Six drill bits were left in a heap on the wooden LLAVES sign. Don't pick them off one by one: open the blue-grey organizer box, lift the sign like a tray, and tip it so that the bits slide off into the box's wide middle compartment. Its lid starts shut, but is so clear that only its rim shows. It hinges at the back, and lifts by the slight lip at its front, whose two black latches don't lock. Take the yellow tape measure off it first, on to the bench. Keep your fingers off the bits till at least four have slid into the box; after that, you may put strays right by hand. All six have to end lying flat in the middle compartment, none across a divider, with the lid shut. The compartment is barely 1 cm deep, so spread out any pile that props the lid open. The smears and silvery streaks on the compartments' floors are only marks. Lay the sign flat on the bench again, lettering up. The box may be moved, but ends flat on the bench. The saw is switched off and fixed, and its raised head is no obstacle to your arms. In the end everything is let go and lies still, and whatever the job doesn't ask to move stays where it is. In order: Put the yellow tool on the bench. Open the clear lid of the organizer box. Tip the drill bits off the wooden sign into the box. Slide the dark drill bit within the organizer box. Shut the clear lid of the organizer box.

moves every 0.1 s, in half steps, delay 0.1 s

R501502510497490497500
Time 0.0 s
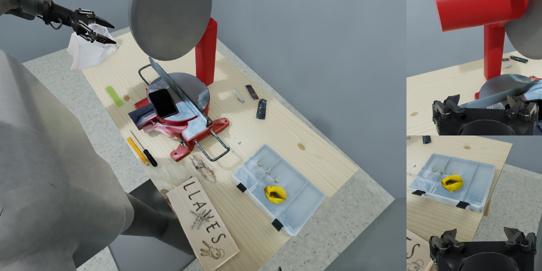C560 R558643235528582550586502449090e465552145 L422603415579556525529501404089e314574325

R504506518493480496500
R508512543489460491500e583468508
R512516561483442488500e614468517
R508524571478430488500
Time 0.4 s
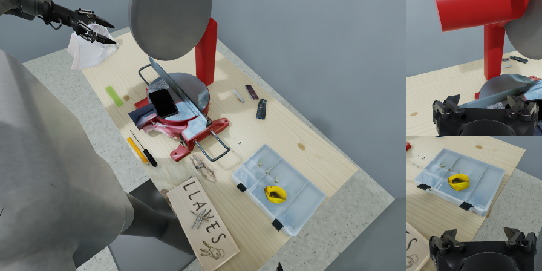C560 R559644241522584550594494467090e475550146 L422603415579556525529501404089e314574325

R510524579478426486500
R513522582479426484500
R512522584480426486500
R512520584480428486500
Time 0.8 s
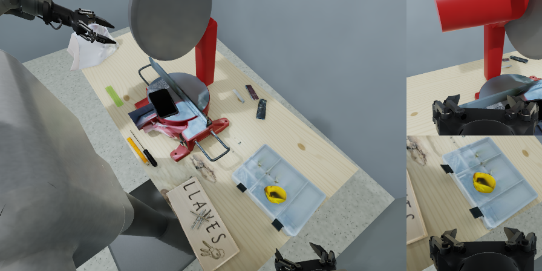C560 R561649254507590542597483520090e499550154 L422603415579556525529501404089e314574325

R513520585479428484500
R513520588482426484500
R512520589480426486500
R513518585479428484500
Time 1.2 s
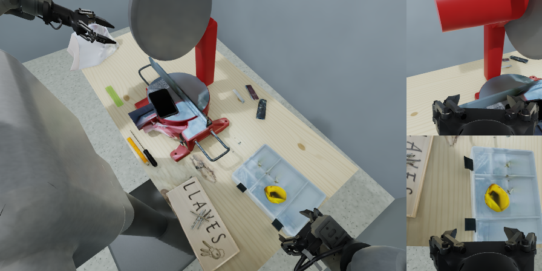C560 R563654268499596529571481567090e520557167 L422603415579556525529501404089e314574325

R513516591482426484500
R512516586483430486500
R512518581482434487500
R506512561486452491500
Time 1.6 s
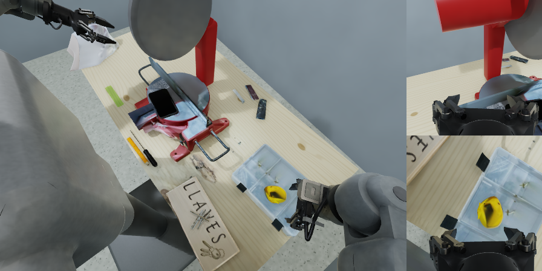C560 R565658281499599514527487595090e536562185 L422603415579556525529501404089e314574325

R504506544490468493500
R504502521496484496500e515488530
R500500511e507486513
hold
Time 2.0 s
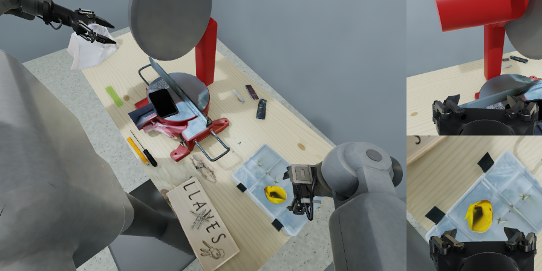C560 R566660288500600508507492599090e542563196 L422603415579556525529501404089e314574325

hold
hold
hold
R491512503
R483522503500502500500
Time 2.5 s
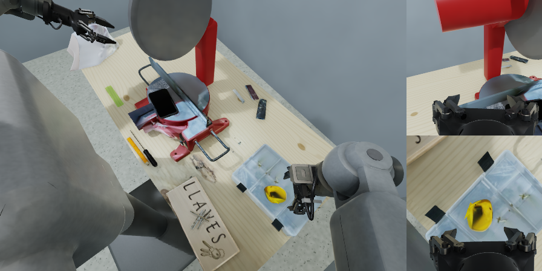C560 R566660288501600508507492599090e542562196 L422603415579556525529501404089e314574325

R473540501500504500500
R467550501
R476548498e504500510
R487542498e507498513
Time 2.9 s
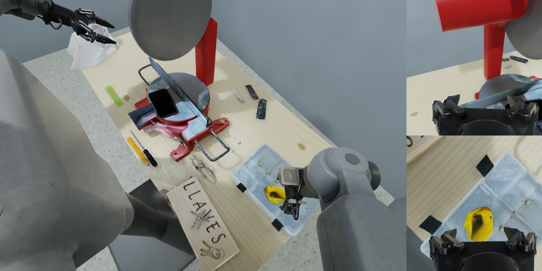C560 R562667289501600509509491599090e542564196 L422603415579556525529501404089e314574325

R499526499
R501516499
R501508499499502501460
R501504499499502501460
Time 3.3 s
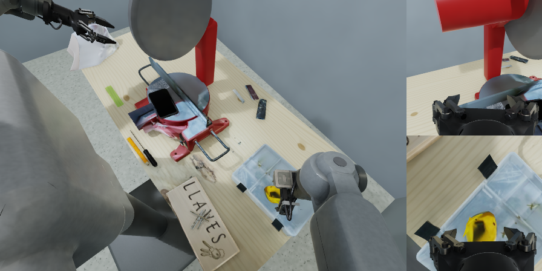C560 R561671289501600509509491599085e543563198 L422603415579556525529501404089e314574325

R500502497499500499466
R499502499499500499482
R499502499500500500482
R499502499500500500482
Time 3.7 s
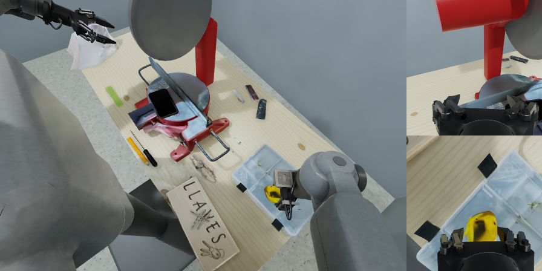C560 R561672289501600508510492599064e543563198 L422603415579556525529501404089e314574325

R499486499
R499472499
R503460500
R507454504
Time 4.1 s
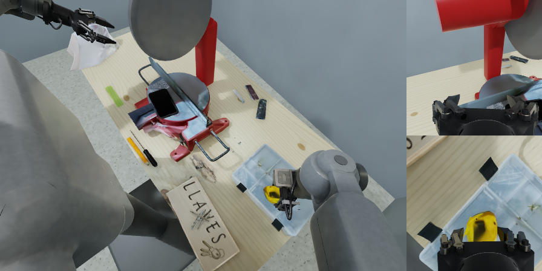C560 R560669289500600507509493599064e543563198 L422603415579556525529501404089e314574325

R506470503
R506484503e501486499
R503494500e500488500
R504494501
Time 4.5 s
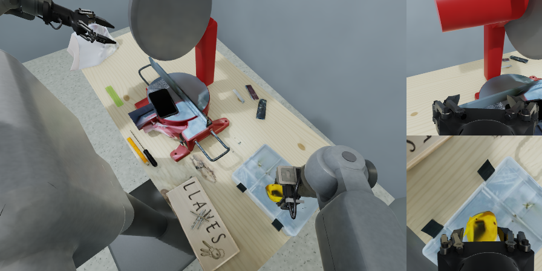C560 R561665289500600508510492599064e543561197 L422603415579556525529501404089e314574325

R503494503
R503496503
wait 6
R496500513
R491500528
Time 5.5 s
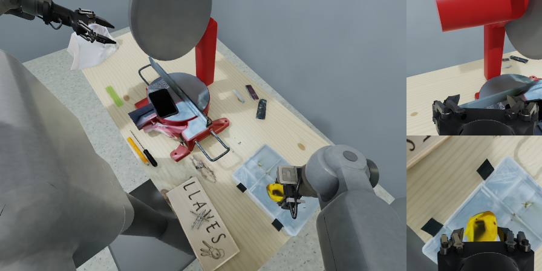C560 R561665289501600508510492599064e543560197 L422603415579556525529501404089e314574325

R478500569
R469500600500496500490
R460500623500492500490
R457502625499494501490e528490623
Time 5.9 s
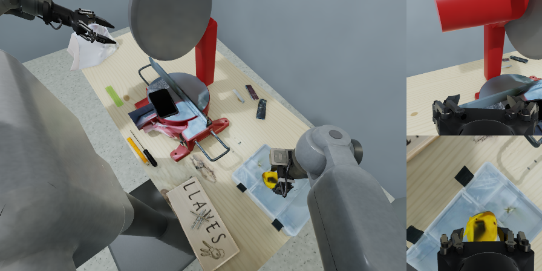C560 R558664302501600508510492599064e546561209 L422603415579556525529501404089e314574325

R456502630501494501490e521486630
R463498631501492499490
R462498630499494499490
R457500631
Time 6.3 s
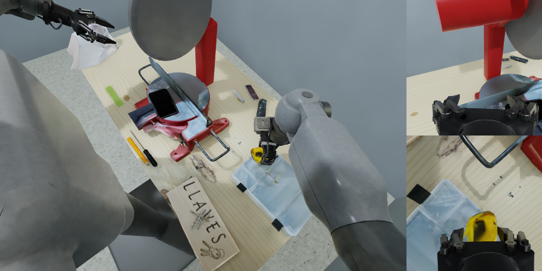C560 R551665326501600508508492599064e550560232 L422603415579556525529501404089e314574325

R457514617500494500490
R462528599e480500606
R474558559e483510575
R487578530
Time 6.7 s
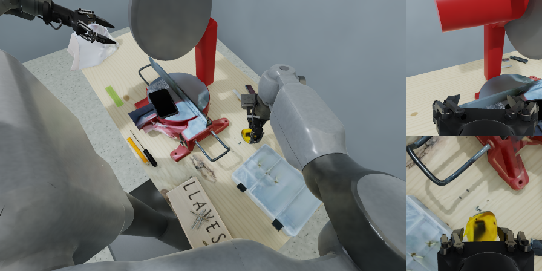C560 R545668347501600509507491599064e548562252 L422603415579556525529501404089e314574325

R494578506
R492566497
R493538501
R494522500
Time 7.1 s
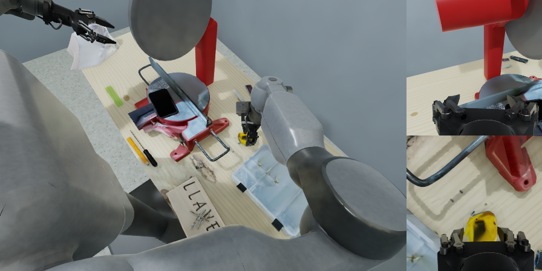C560 R544681349501600508506492599064e546567258 L422603415579556525529501404089e314574325

R496510501500498500517
R496506501500498500517
R496504501500498500514
R496504501
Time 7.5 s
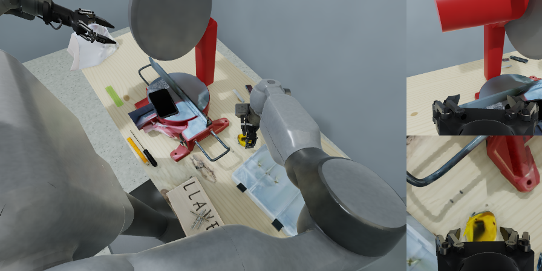C560 R544683349501600508506492599078e545568258 L422603415579556525529501404089e314574325

R496504501
R494504500
R497502500
hold
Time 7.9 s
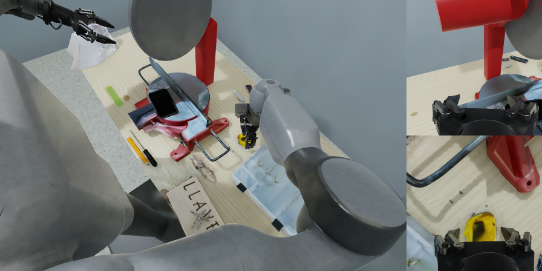C560 R544683349501600508505492600079e545568258 L422603415579556525529501404089e314574325

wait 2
R499482499
R500464500
R501422499
R506392494503502500500
R506400466517508497496
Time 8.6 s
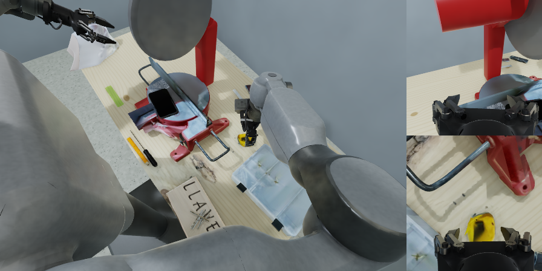C560 R542674348500600507505493600079e547564255 L422603415579556525529501404089e314574325

R507426435527514493500
R506464386534518492489e515478301
R503484366541520491491e490494269
R501498343543522492487
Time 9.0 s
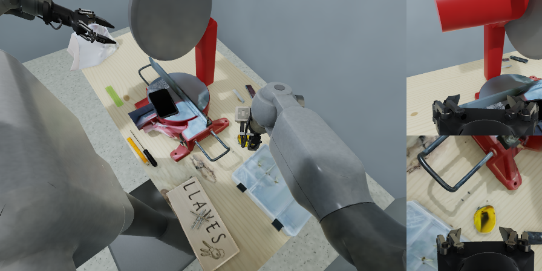C560 R543661337508595529512470595072e549558228 L422603415579556525529501404089e314574325

R496500342543522492491
R496502339541524493487
R495504340541526493491
R496506339540528495486
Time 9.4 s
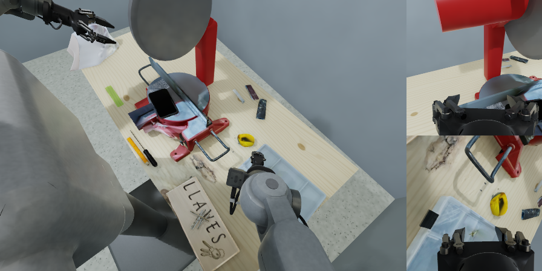C560 R543659312520580557519440578057e535559184 L422603415579556525529501404089e314574325

R494510336540526495490
R502524359533524496489
R504542378523522497494
R512562435511512497500
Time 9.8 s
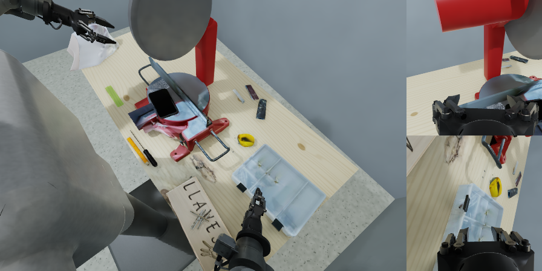C560 R543658287533559574525419553043e512554160 L422603415579556525529501404089e314574325

R513580473
R510562504
R504542510
R503520506
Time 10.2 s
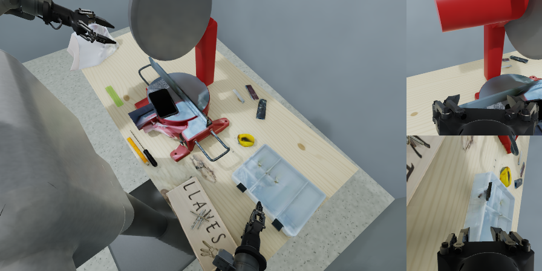C560 R546670282536557574527418550041e517556164 L422603415579556525529501404089e314574325

R500508503
hold
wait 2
R504500501
R507500504
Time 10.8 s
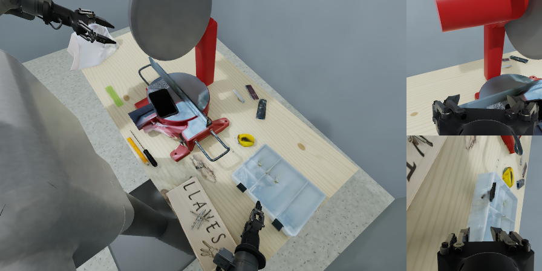C560 R546672282536557574527418550041e519557166 L422603415579556525529501404089e314574325

R515500513
R524500522
R528498526
R525496526
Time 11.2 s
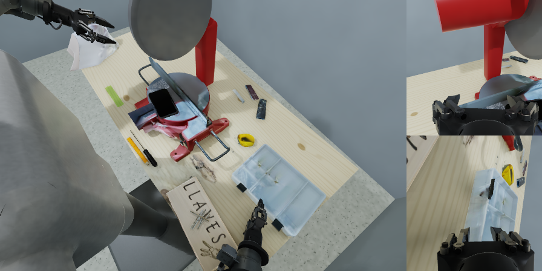C560 R549673284536557574527418550041e521558167 L422603415579556525529501404089e314574325

R518484519
R511472511
R513460510
R517454512
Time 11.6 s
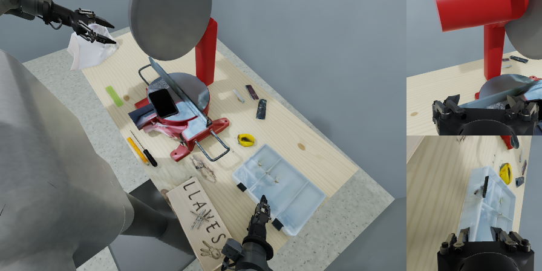C560 R551671287535558573527419551041e522558168 L422603415579556525529501404089e314574325

R522442517
R528432520
R536408529500502500500
R542390532497502500500
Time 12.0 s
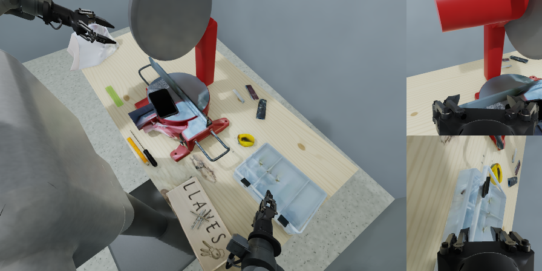C560 R553662290534560573529420552041e517556164 L422603415579556525529501404089e314574325

R559374546500500497500
R567376555500500497500
R580388568499502499500
R584400577499500499500
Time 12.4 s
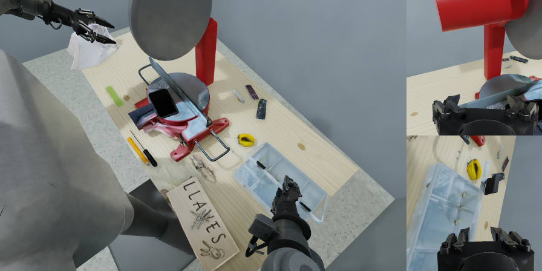C560 R563642297534563570531422555041e514555162 L422603415579556525529501404089e314574325

R585422582497498497500
R581440580
R568462570499498499500
R557478559497498500500
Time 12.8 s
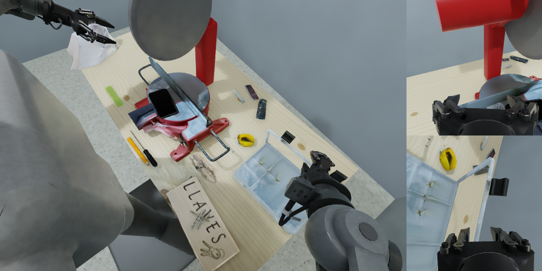C560 R579629311534565569531424557041e526556172 L422603415579556525529501404089e314574325

R540488544
R532492536
R520496523
R514496514499500501500
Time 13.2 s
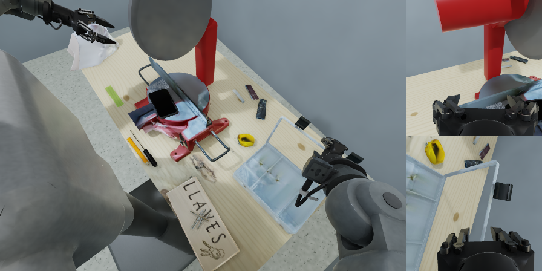C560 R586628318533565568531424558041e533556180 L422603415579556525529501404089e314574325

R506496509
R503494506
R497490494
R495482486
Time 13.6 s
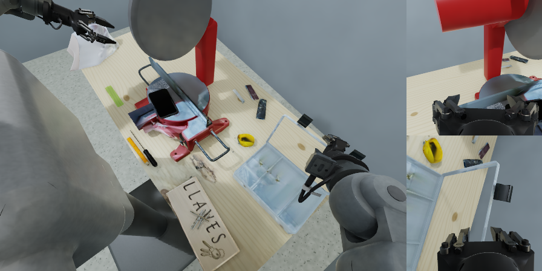C560 R588628320533566567531425558041e534555181 L422603415579556525529501404089e314574325

R486466469
R482454456
R488456462
R495466472
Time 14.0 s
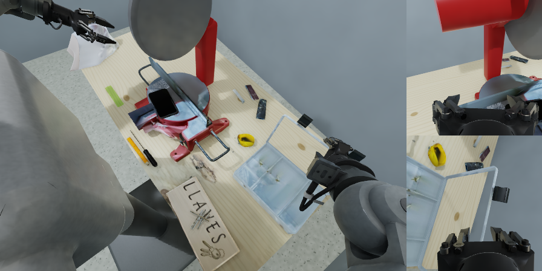C560 R585622315532567567531425559041e530555176 L422603415579556525529501404089e314574325

R497482486
R500492494
R500496497
hold
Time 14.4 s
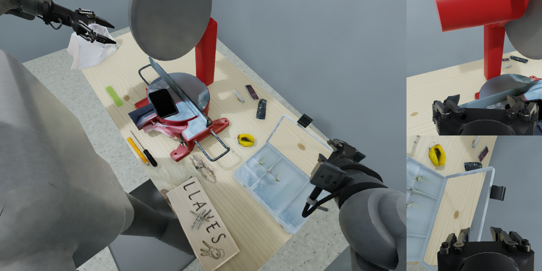C560 R584619312533566568531425558041e527555174 L422603415579556525529501404089e314574325

hold
hold
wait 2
R493508498499498499500e500500500
R476532495493496498500e500498500
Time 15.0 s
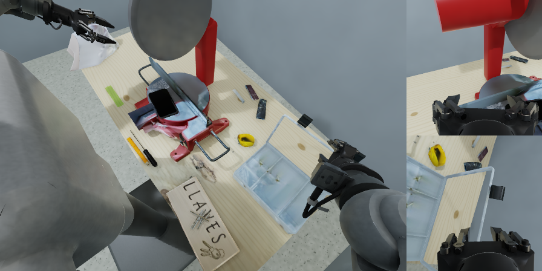C560 R584619312533566568531425558041e527555173 L422603415579556525529501404089e314574325

R452564488487492501500e501498501
R425588483483488503500e503496503
R403606475477484503500e503494503
R382614467476480504500e504492504
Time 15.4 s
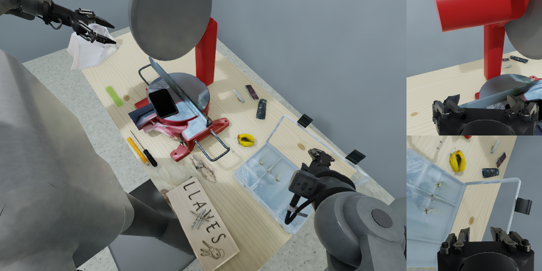C560 R573633309528573563528431567041e527555173 L422603415579556525529501404089e314574325

R366616460476478504500e504492504
R358610451477478505500e503492503
R349598446479476507500e503490503
R352584443480478508500e503490503
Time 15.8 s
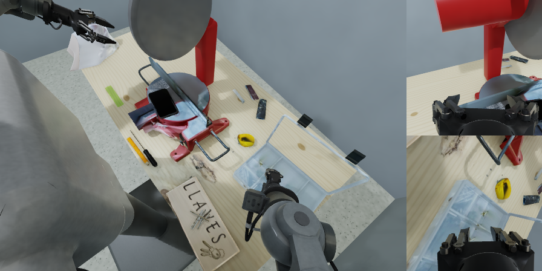C560 R547655299518583553519444581041e527553174 L422603415579556525529501404089e314574325

R361566443484480510500e503490503
R373552447487480510500e503492503
R396536456490484507500e501492501
R423522466493488504500e503494503
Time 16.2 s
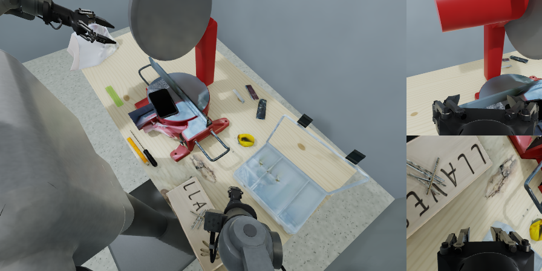C560 R521668288506589545510454588041e527552174 L422603415579556525529501404089e314574325

R451512481496492504500e501496501
R482504493e501498501
R496502499
hold
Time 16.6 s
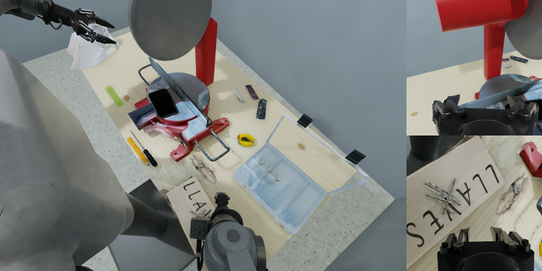C560 R512670284502590543507457590041e528551174 L422603415579556525529501404089e314574325

hold
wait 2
R500504500500500500493
R500510500500500500493
R500524497500500500471
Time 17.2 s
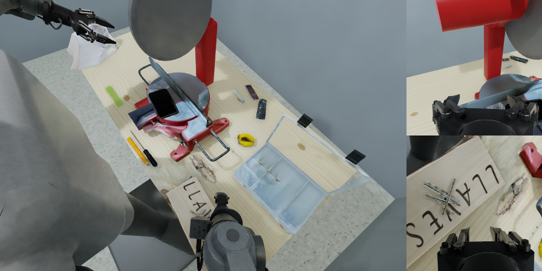C560 R512670285502590544507456590038e529551175 L422603415579556525529501404089e314574325

R497536494499500499474
R494546491497500500473
R490550490499498501486
R487544487
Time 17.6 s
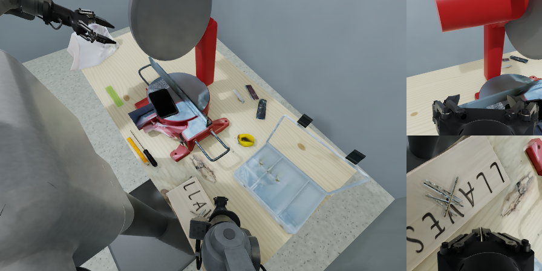C560 R512677285503590544507456589002e533550180 L422603415579556525529501404089e314574325

R480536483
R472520483
R468510478
R465504478
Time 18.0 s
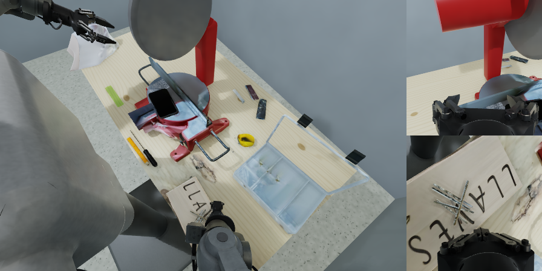C560 R509682283503590544506456589000e535552184 L422603415579556525529501404089e314574325

R462504475
R472504480
R479504484
R489504489
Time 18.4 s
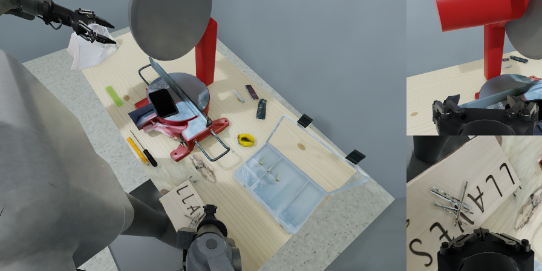C560 R504682280503589545506455589000e534552182 L422603415579556525529501404089e314574325

R490506490
R499488487504504501500
R504470485513506502500
R516434479531516498500
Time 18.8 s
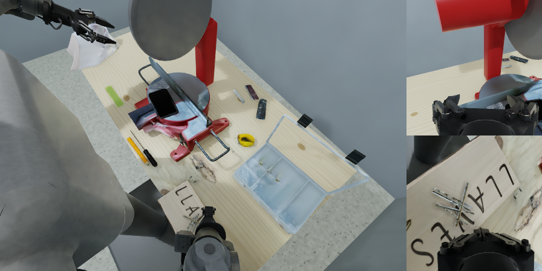C560 R503680279502588547506453588000e527554176 L422603415579556525529501404089e314574325

R529408478548524495500
R508418445558538488514e130506355
R481440404560546484509e155450415
R434478366554550487517e203428468
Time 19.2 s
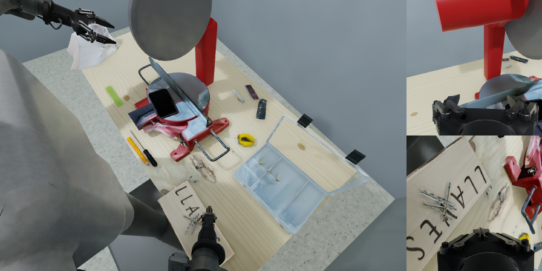C560 R504665279511569571509428569005e485560149 L422603415579556525529501404089e314574325

R401508356548548489510e271448505
R390520370545544489517e324494523
R391526383545542489512e350536535
R419548414538532491516
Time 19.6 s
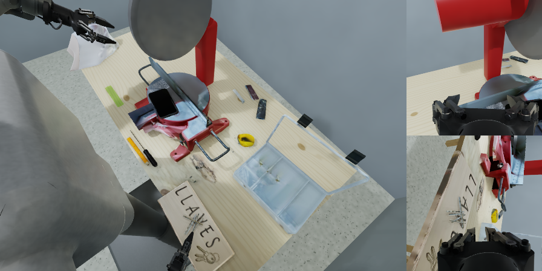C560 R489661257540535585514406533024e444556148 L422603415579556525529501404089e314574325

R448564444534522489510
R479578476530510485514
R494594491524504485510e447654569
R507572502517502489508e452620566
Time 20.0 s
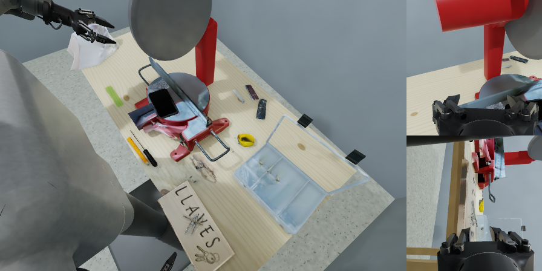C560 R479671247551510585508401507040e428576155 L422603415579556525529501404089e314574325

R511552500510506493500
R506524500504504496500
R501512501e489514514
hold
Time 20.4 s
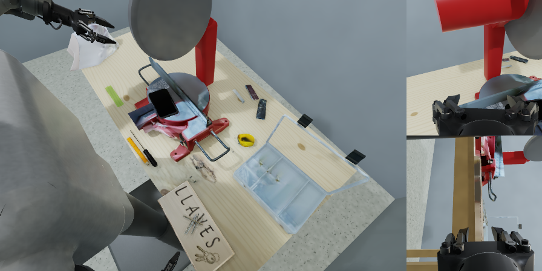C560 R480679247553502585503400501046e424591163 L422603415579556525529501404089e314574325

hold
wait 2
R501500504
R506500509
R512500521503500500500
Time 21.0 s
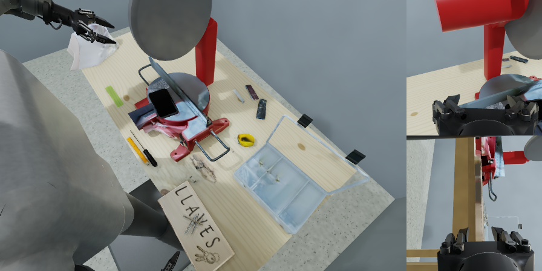C560 R480680247553502585503400501046e422592165 L422603415579556525529501404089e314574325

R518498530e481518521
R521498536504500499493e480522525
R525498534504502496493
R518500527503500497494
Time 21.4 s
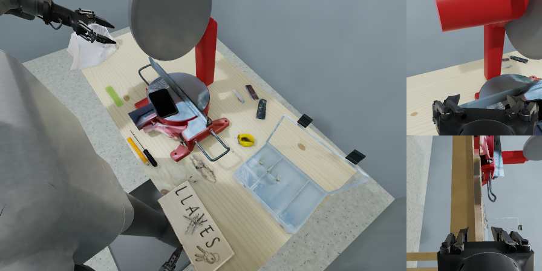C560 R483679253553500585503400498042e420594167 L422603415579556525529501404089e314574325

R512500519
R503500509500500500468
R501498504500500500468
R499500501500500500478
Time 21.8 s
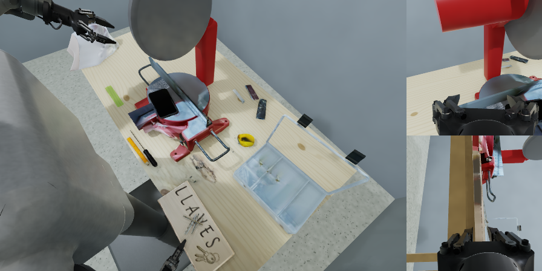C560 R485679256553499585502400498023e420596168 L422603415579556525529501404089e314574325

R499500501500500500490
R499500501500500500490
R499500501500500500490
R499488501
R499476501
R501444499
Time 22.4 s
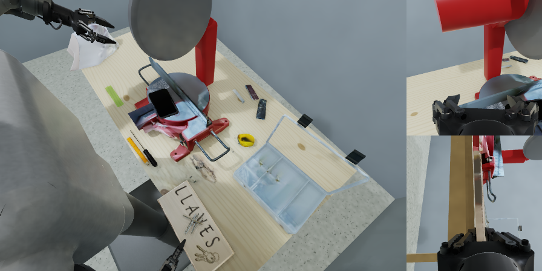C560 R485679256553500585502400498018e420595168 L422603415579556525529501404089e314574325

R506420500
R525420500
R541432502501498499490
R572454505501494499490
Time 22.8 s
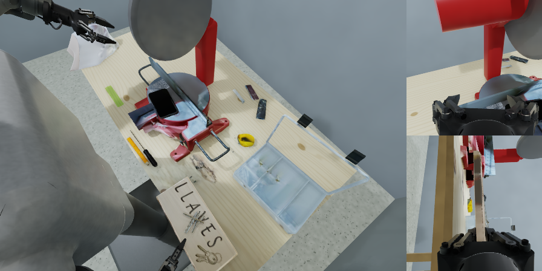C560 R486668256553500585503400498018e418586165 L422603415579556525529501404089e314574325

R592470511500492500490
R610478513500492497490
R614478517501492496490
R617482517500492497490
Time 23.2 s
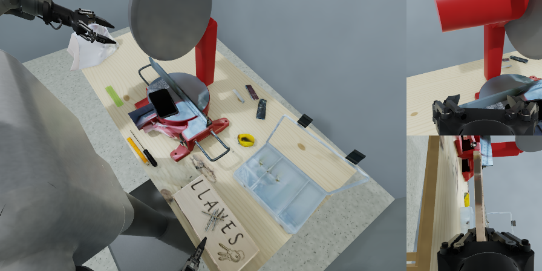C560 R505663258549502587505400500018e427587160 L422603415579556525529501404089e314574325

R617480517501492499490
R617478517501492499490
R616482516500492497490e592528486
R604482524499494499490e586520488
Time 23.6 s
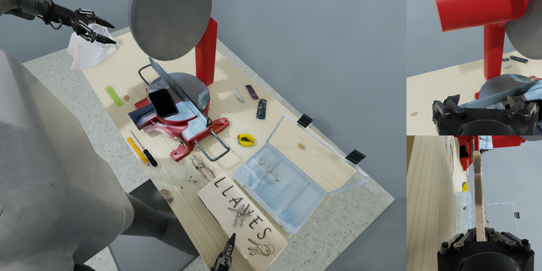C560 R526662260545503589506400500018e440593158 L422603415579556525529501404089e314574325

R593486532494494503490
R573486541493496507490
R563480545493498507490
R542478537497498506490
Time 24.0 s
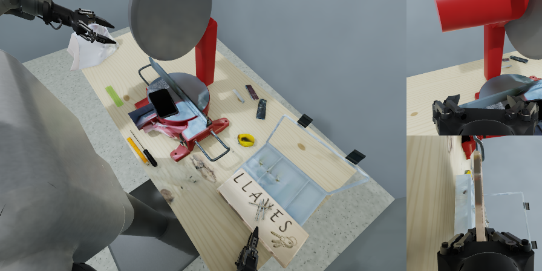C560 R543663266543511590512401507018e452596156 L422603415579556525529501404089e314574325

R529480527500498503490e537494495
R515486516e527492493
R506488509
R503488506
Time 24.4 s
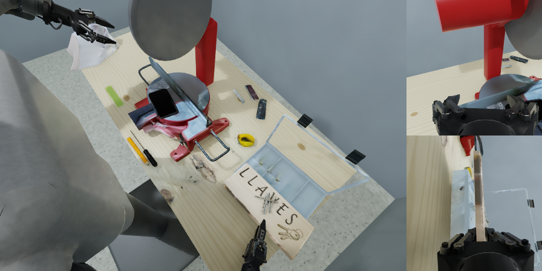C560 R547662270542514590514401509018e457596156 L422603415579556525529501404089e314574325

R504490504
R504490504
R503488503
R503490503
R503494500
hold
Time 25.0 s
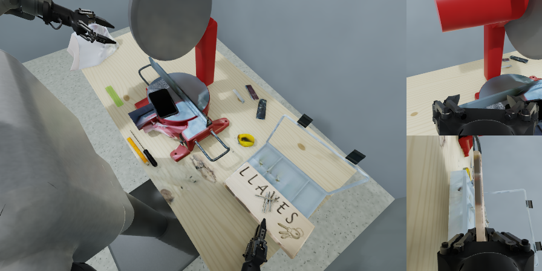C560 R547661270542513590514401508018e458595155 L422603415579556525529501404089e314574325

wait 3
R501498501499500501490
R501498501496500504490
R500496503491498508490
R501492504490498510490
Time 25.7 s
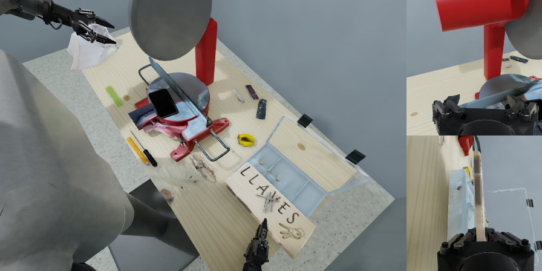C560 R548660270542515590515402509018e458595155 L422603415579556525529501404089e314574325

R500488506489498511490
R500490506489500511490
R501490504490500510490
R500492503493498510490e519472488
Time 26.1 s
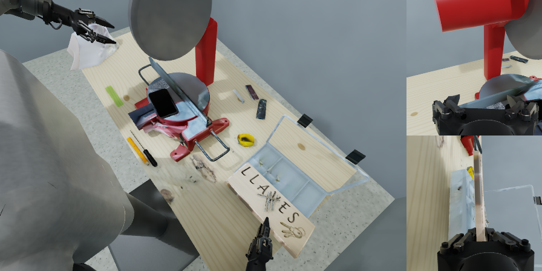C560 R549659271540526588524404517018e460589152 L422603415579556525529501404089e314574325

R500494503493498507490e519476490
R499496504493498504490
R499494504494500506490
R499496501494500506490
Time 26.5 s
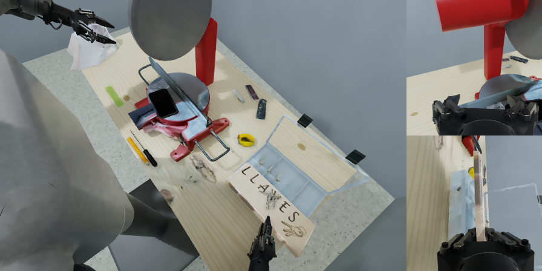C560 R549658271538531587528406521018e463586151 L422603415579556525529501404089e314574325

R499496501
R499496501496500504490
R500496503497500506490
R500496503496498504490
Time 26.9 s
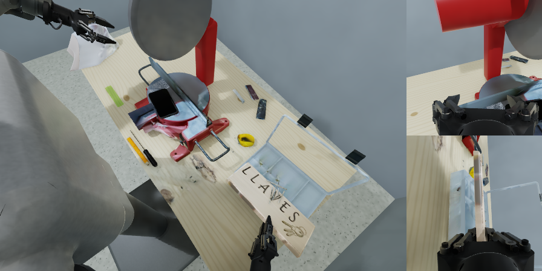C560 R550657272538535586531408523018e464583150 L422603415579556525529501404089e314574325

R499498501496498504490
R499496501496500504490
R499496501494500506490
R496496501494500506490
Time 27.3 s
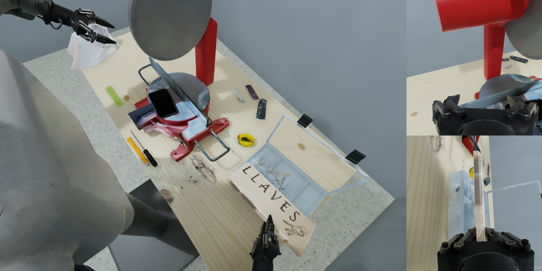C560 R550656272537537585533409525018e465582150 L422603415579556525529501404089e314574325

R493494498494498506490
R489494494494498506490
R485492487496500504490
R476492481496500504490
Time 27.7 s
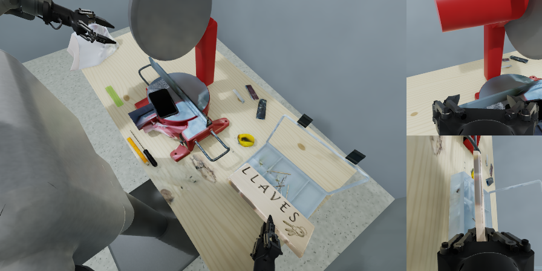C560 R550655272535542584537411529018e465579149 L422603415579556525529501404089e314574325

R469494474
R466496471
R473498476
R482500481
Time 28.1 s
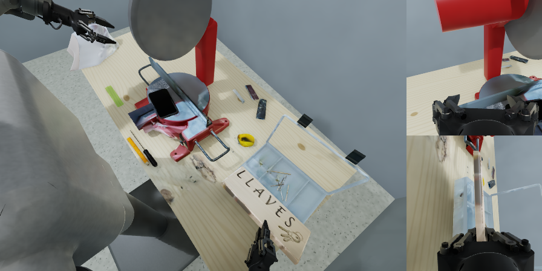C560 R544653267534543583538412530018e460575148 L422603415579556525529501404089e314574325

R490502490
R494502497
hold
hold
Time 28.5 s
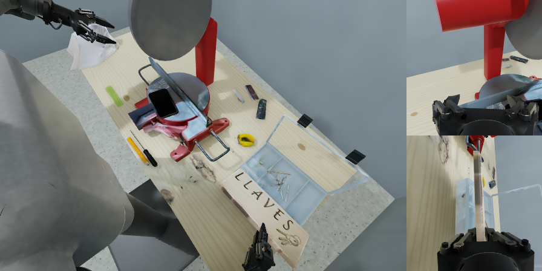C560 R543653266534544583538413530018e457574147 L422603415579556525529501404089e314574325

R497502497
R497502497
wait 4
R478498480507500493490
R455494463513500485490
R424516448517506483490
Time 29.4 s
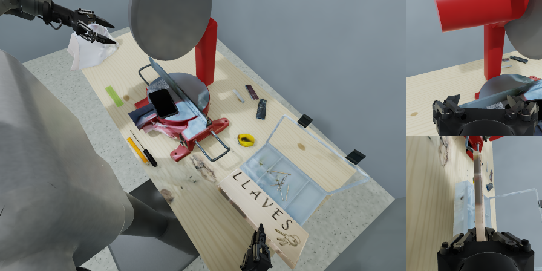C560 R540651264535539585533410528018e452573148 L422603415579556525529501404089e314574325

R402530448519508482490e408492520
R385546456519510485490e419498523
R382552465517510483490
R380554469517510483490
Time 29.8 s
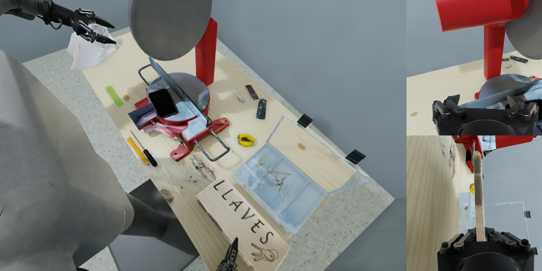C560 R520655256542521588519403515018e435574152 L422603415579556525529501404089e314574325

R386552472519510485490
R390554473517508483490
R393554476516508485490
R428566484510506490490e487562532
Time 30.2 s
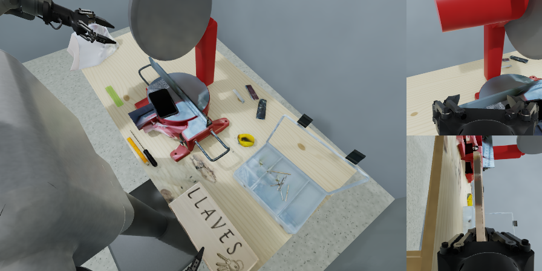C560 R497664250548504588505400502018e424582159 L422603415579556525529501404089e314574325

R459578492506504497490e504570530
R487564498
R497550503
R500528503
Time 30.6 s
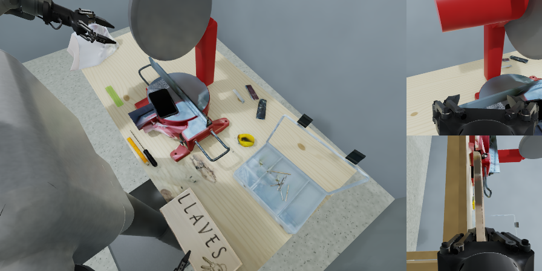C560 R490675248550500587503400498018e423592164 L422603415579556525529501404089e314574325

R499516504
R497506503501500499519
R499502501501500499519
R499504501500500500516
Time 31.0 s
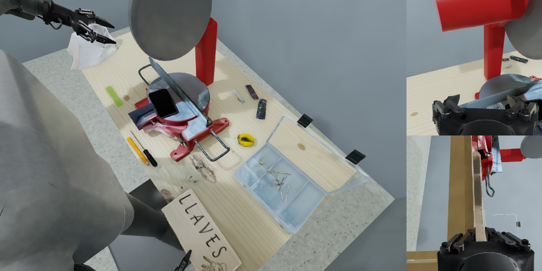C560 R490679249550498586502400497026e424596166 L422603415579556525529501404089e314574325

R496506501499500501505
R494506500
R494508500
R496506499
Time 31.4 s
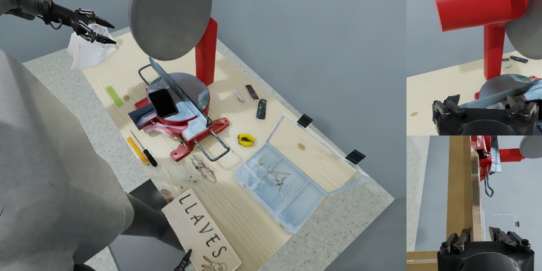C560 R490679249550498586502400497036e424596166 L422603415579556525529501404089e314574325

R499504499
hold
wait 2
R492500486
R483500474
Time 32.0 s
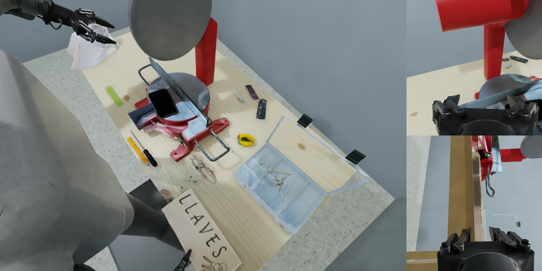C560 R490679249550499586502400497036e424596166 L422603415579556525529501404089e314574325

R472498471494500503500
R468494476489500506500
R470482507481498510500
R474472534477498514500
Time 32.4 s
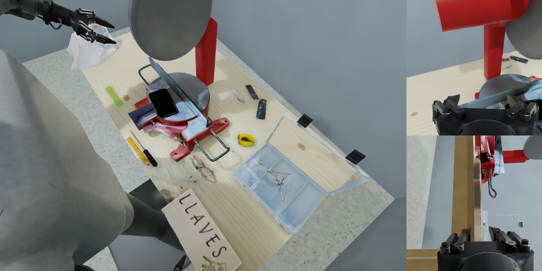C560 R485679245550505586505400503036e422590164 L422603415579556525529501404089e314574325

R499468545486500508500
R524478538494502503500
R545488537
R550492537
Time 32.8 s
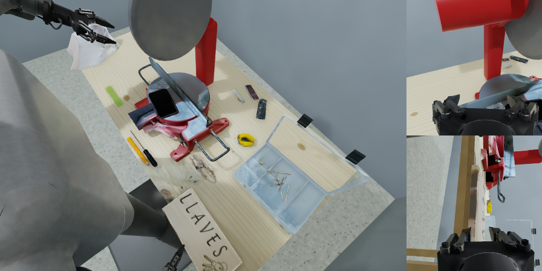C560 R484676251549517585511401513036e418581162 L422603415579556525529501404089e314574325

R542470529
R529450519e513474482
R528436515496490501500e530448465
R532430516490480504500
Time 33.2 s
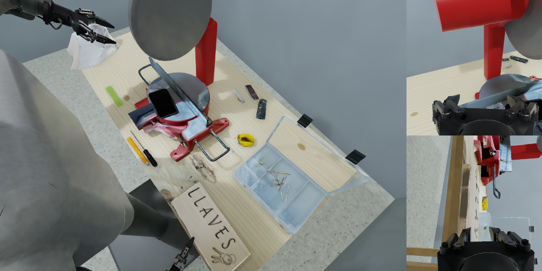C560 R492672257551516585510401513036e419580161 L422603415579556525529501404089e314574325

R572442531483466503500
R601464547476454504500
R624464558473450501500
R625462562473450498500e713492460
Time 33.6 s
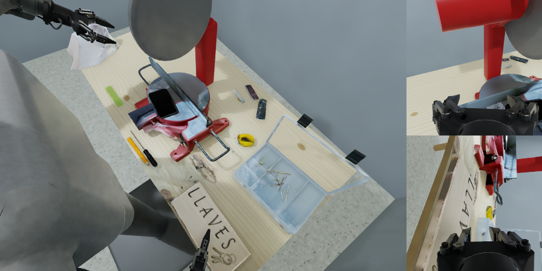C560 R507664263528533590513406530036e439572151 L422603415579556525529501404089e314574325

R624464564472454497500e729478480
R619470565469456500500
R622470565466466500500
R626470564465472495500e706446554
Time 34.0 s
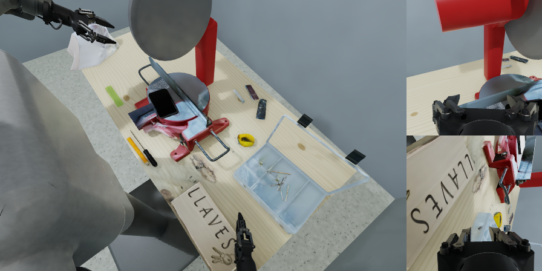C560 R530660273502552585505415552036e479569149 L422603415579556525529501404089e314574325

R622468565463478494500e690434572
R619474562460482494500
R615474561462484492500
R617472562463486491500
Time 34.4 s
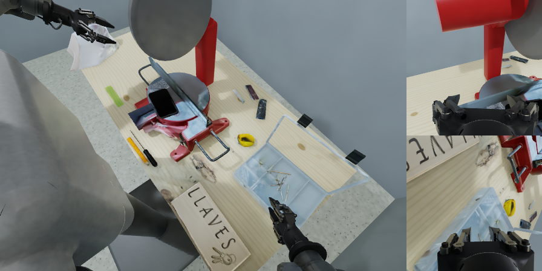C560 R554656283493573568497432573036e513558162 L422603415579556525529501404089e314574325

R586478551475490494500
R556482538485492496500
R525494514490496498500
R510494510
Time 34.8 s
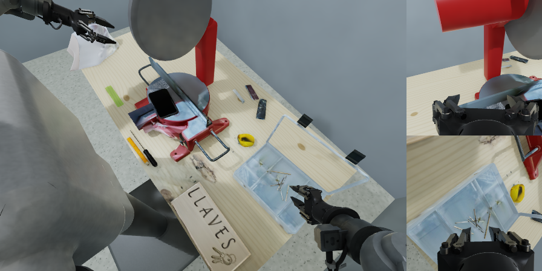C560 R569654290492584554491445583036e530549177 L422603415579556525529501404089e314574325

R500498506
R500498503
R500498503
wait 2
R497508508492500500500
R494518511483500497500
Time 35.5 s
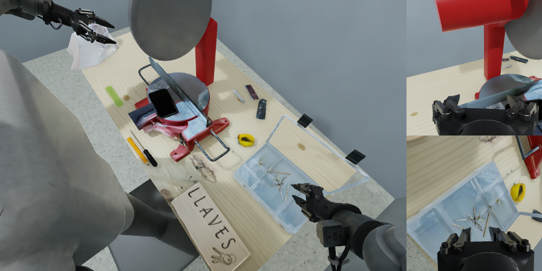C560 R570654290493585552491447584036e533548181 L422603415579556525529501404089e314574325

R484538524462498492490
R473554532445496492490
R463558548441492494481
R468562545442492492486
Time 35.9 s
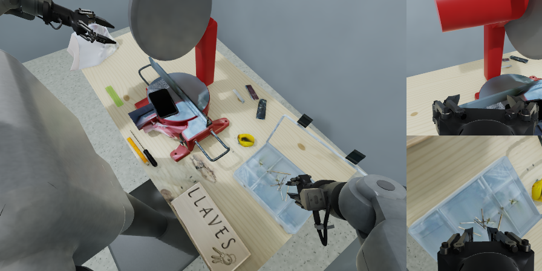C560 R568662294497596526492473596026e541542198 L422603415579556525529501404089e314574325

R476558532460492494490
R483550522477494497500
R493544504489498500500
R496538501
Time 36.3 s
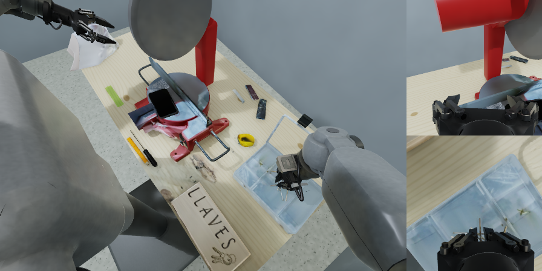C560 R565671298500600503488497599014e548539223 L422603415579556525529501404089e314574325

R497528497
R499520496
R500510497500500500486
R500506497500500500486
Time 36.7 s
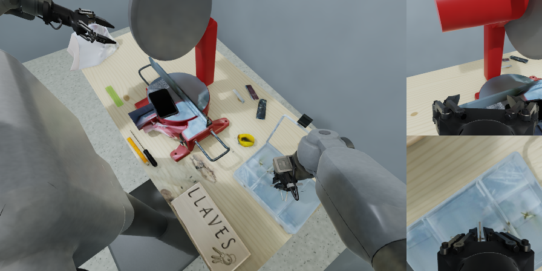C560 R564676299500600501488498599014e549542227 L422603415579556525529501404089e314574325

R500504497499500499493
hold
hold
hold
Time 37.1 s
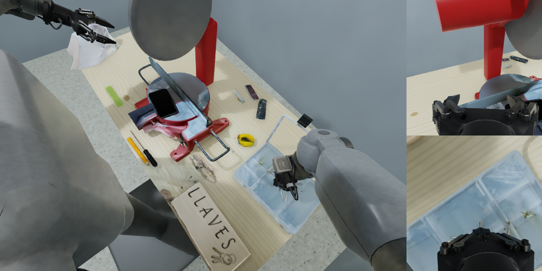C560 R564677299500600501488499599002e549542227 L422603415579556525529501404089e314574325

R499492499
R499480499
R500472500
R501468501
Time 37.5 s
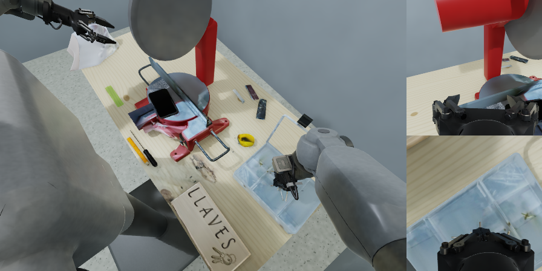C560 R564675298500600500487500599003e549541227 L422603415579556525529501404089e314574325

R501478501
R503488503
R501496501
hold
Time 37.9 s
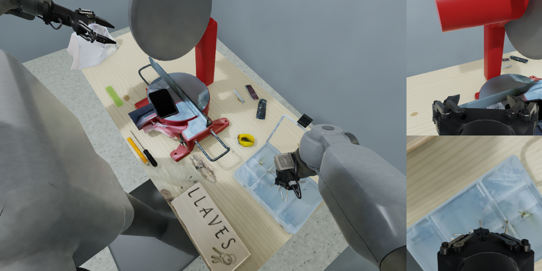C560 R564672298500600501487499599000e549540225 L422603415579556525529501404089e314574325

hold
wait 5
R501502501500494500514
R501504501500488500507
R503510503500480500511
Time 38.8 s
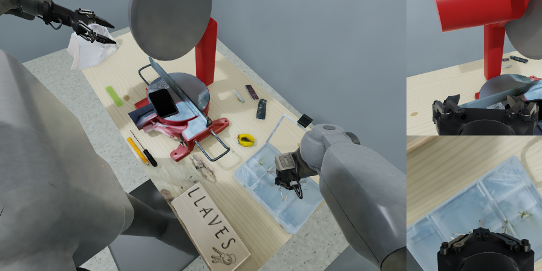C560 R564672298500600501485499599005e549540225 L422603415579556525529501404089e314574325

R501516504500474500506
R500524503500482500505
R499528501500492500500
R497524500
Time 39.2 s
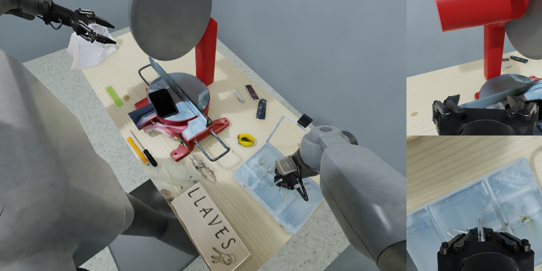C560 R565674299500600502472498596013e549541227 L422603415579556525529501404089e314574325

R497518500
R497510500
R497506500
R497506500
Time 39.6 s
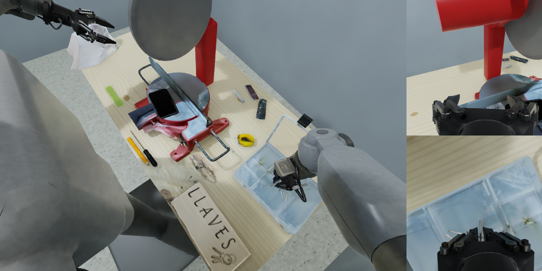C560 R565677299500600502472498596013e549542228 L422603415579556525529501404089e314574325

R497506500
R497506500500498500488
R497504500500498500488
R499504496497500500494
hold
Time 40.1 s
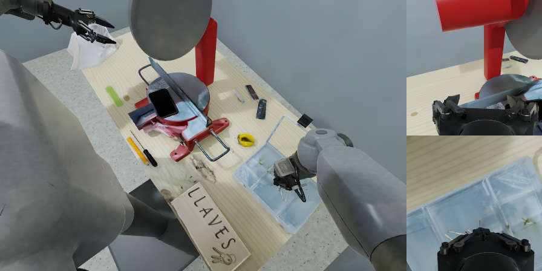C560 R565677299500600502471498596002e549542228 L422603415579556525529501404089e314574325

hold
hold
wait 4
R493496496
R487492496
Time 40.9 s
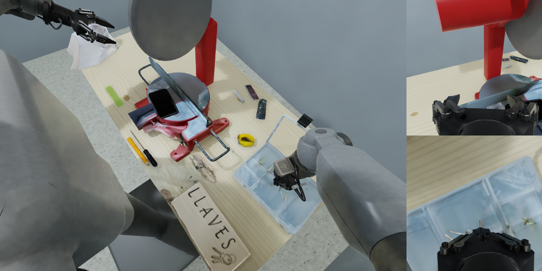C560 R565677299500600501471499596002e549542228 L422603415579556525529501404089e314574325

R472492494
R463492494
R468496495
R477502497
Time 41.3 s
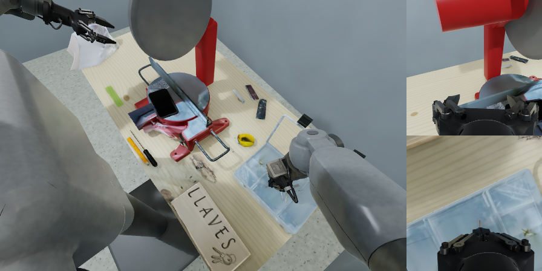C560 R559677298500600500471500596003e549541227 L422603415579556525529501404089e314574325

R492502500503500500514
R494500500501500501511
R496484501501500501509
R494468506
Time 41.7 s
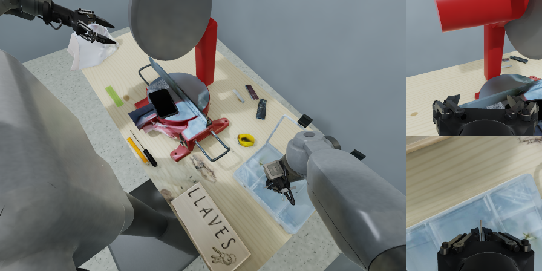C560 R558677297500600501471499596010e549541225 L422603415579556525529501404089e314574325

R506434509508506500505
R521408513517514497500
R541392522535528496508
R553388526550540496506
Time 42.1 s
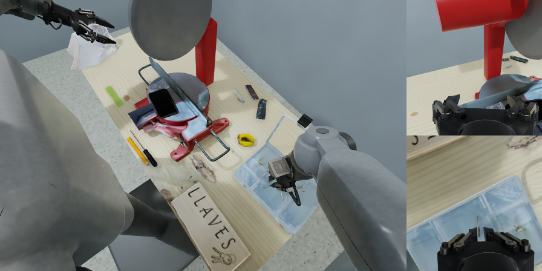C560 R559665298501600509477492597016e546537216 L422603415579556525529501404089e314574325

R559388523554546498510
R558386522555546496507
R558386522555546496511
R556386521555546496508
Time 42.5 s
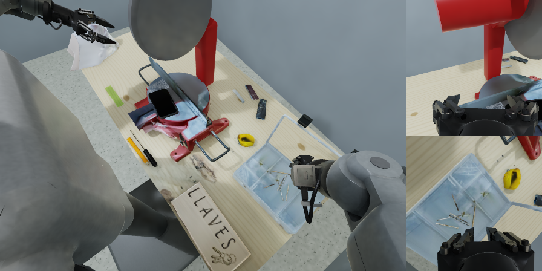C560 R570644304511590541506458591027e538540190 L422603415579556525529501404089e314574325

R555390519552544496511
R551394518551540498507
R537420512538530499506
R524446507525520498500
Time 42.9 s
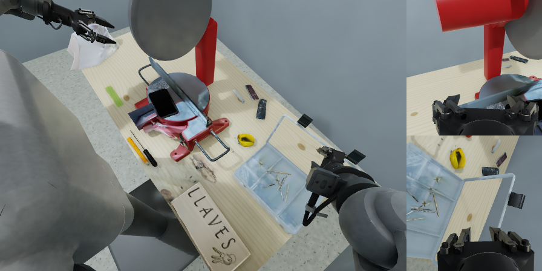C560 R581624309528571564528430566038e528548175 L422603415579556525529501404089e314574325

R511470506513508499500
R503486503
R504490501
R504490501
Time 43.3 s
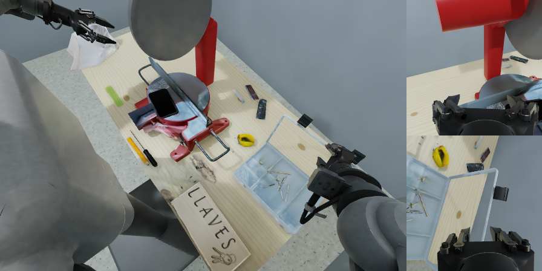C560 R582619310532566568531425559040e526550172 L422603415579556525529501404089e314574325

R504492501
R503492500
R503494500
R501496501
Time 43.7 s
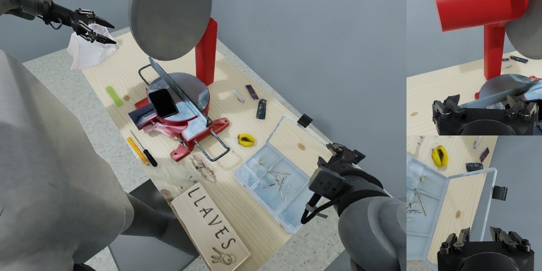C560 R583619310533566568531425558040e525550172 L422603415579556525529501404089e314574325

hold
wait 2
R503504506
R504510510
R508526523
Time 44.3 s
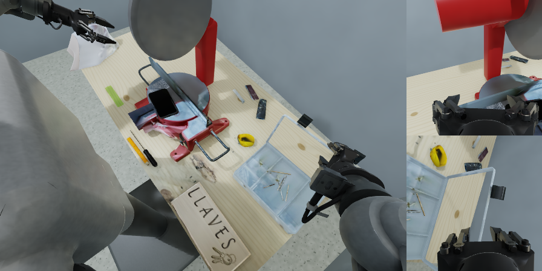C560 R583618310533565568531424558040e526550173 L422603415579556525529501404089e314574325

R511538531
R512544536
R512546536
R507536527
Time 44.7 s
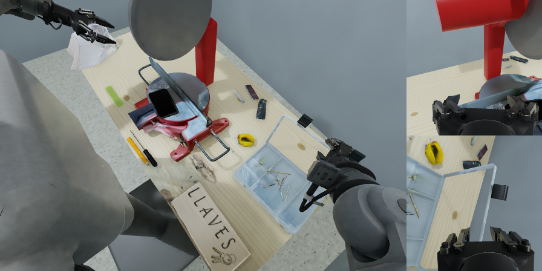C560 R587624316533565568531424557040e531547179 L422603415579556525529501404089e314574325

R503528517
R500514508
R500508503
R490504493
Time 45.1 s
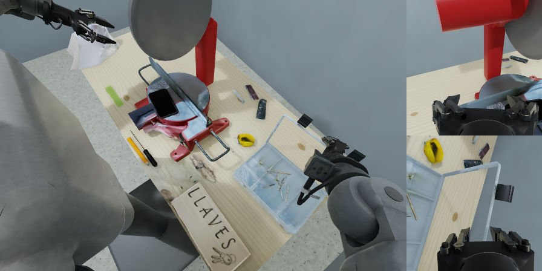C560 R587628319533566568531424558040e535545184 L422603415579556525529501404089e314574325

R480504486
R462508467501500499500
R448510453503500497500
R432526435506502500500
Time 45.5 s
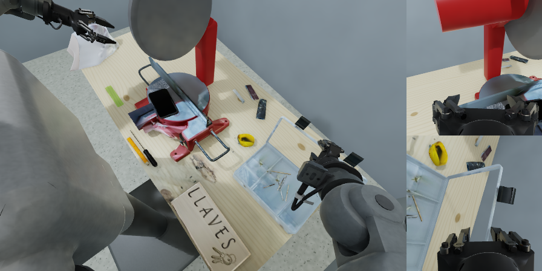C560 R584628317533565568530424558040e532547180 L422603415579556525529501404089e314574325

R423538427506502500500
R422556425506502500500
R422570428507502502500
R429586435507502502500
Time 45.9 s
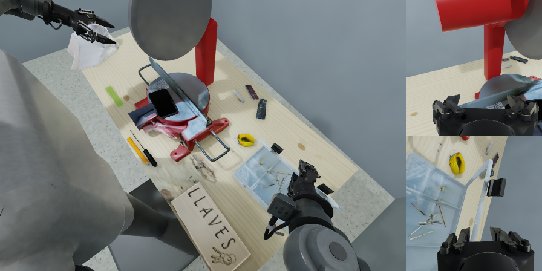C560 R569636303535561571527421555040e518556165 L422603415579556525529501404089e314574325

R436596440
R445602450501502501500
R455600460503502500500
R465590470
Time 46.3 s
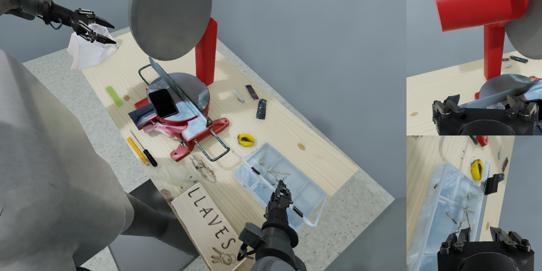C560 R559652293537557574527418550040e511559160 L422603415579556525529501404089e314574325

R469578477499498501500
R472552483
R469540480
R465512473500498500507
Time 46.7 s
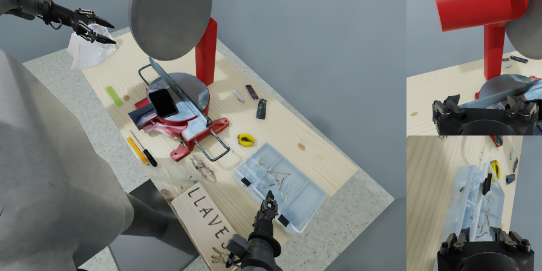C560 R554664289537557574527418549040e517556164 L422603415579556525529501404089e314574325

R458496466500498500507
R451478453501502501520
R450464448501504501517
R465470456501506501514
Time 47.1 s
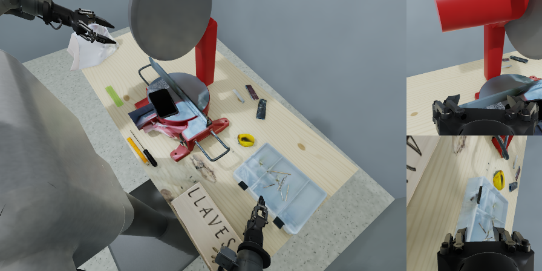C560 R544662283535557575525418551055e505558156 L422603415579556525529501404089e314574325

R479480470501504501506
R489492486
R496496493
hold
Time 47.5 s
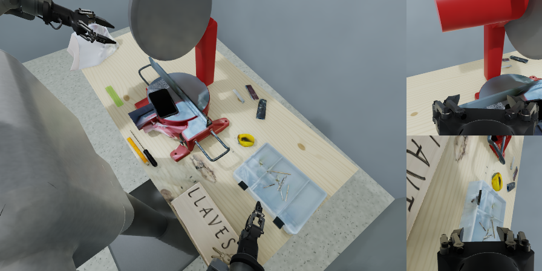C560 R541659278536556574527417550064e491558150 L422603415579556525529501404089e314574325

hold
R497502500
R497502500
hold
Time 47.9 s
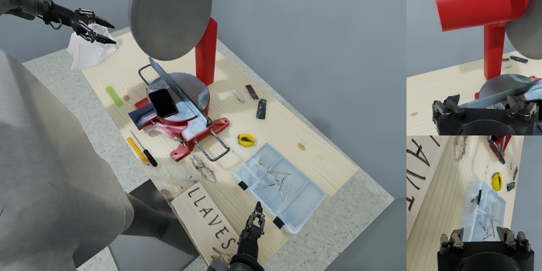C560 R541659278536556574527417550064e491558150 L422603415579556525529501404089e314574325

hold
hold
hold
hold
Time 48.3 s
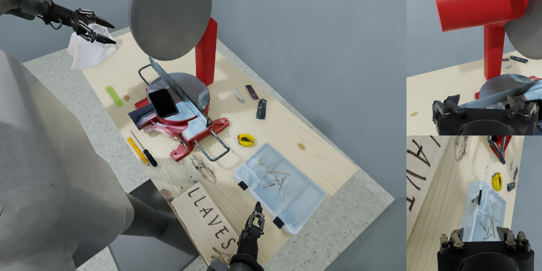C560 R541659278536556574527418550064e491558150 L422603415579556525529501404089e314574325

hold
hold
hold
hold
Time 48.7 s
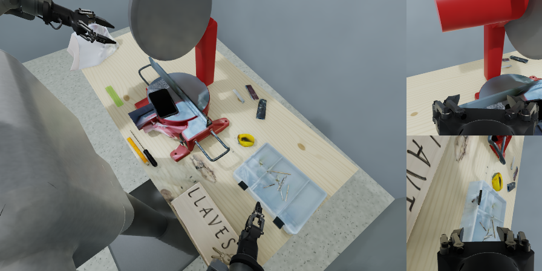C560 R541659277536557574527418550064e491558150 L422603415579556525529501404089e314574325

done
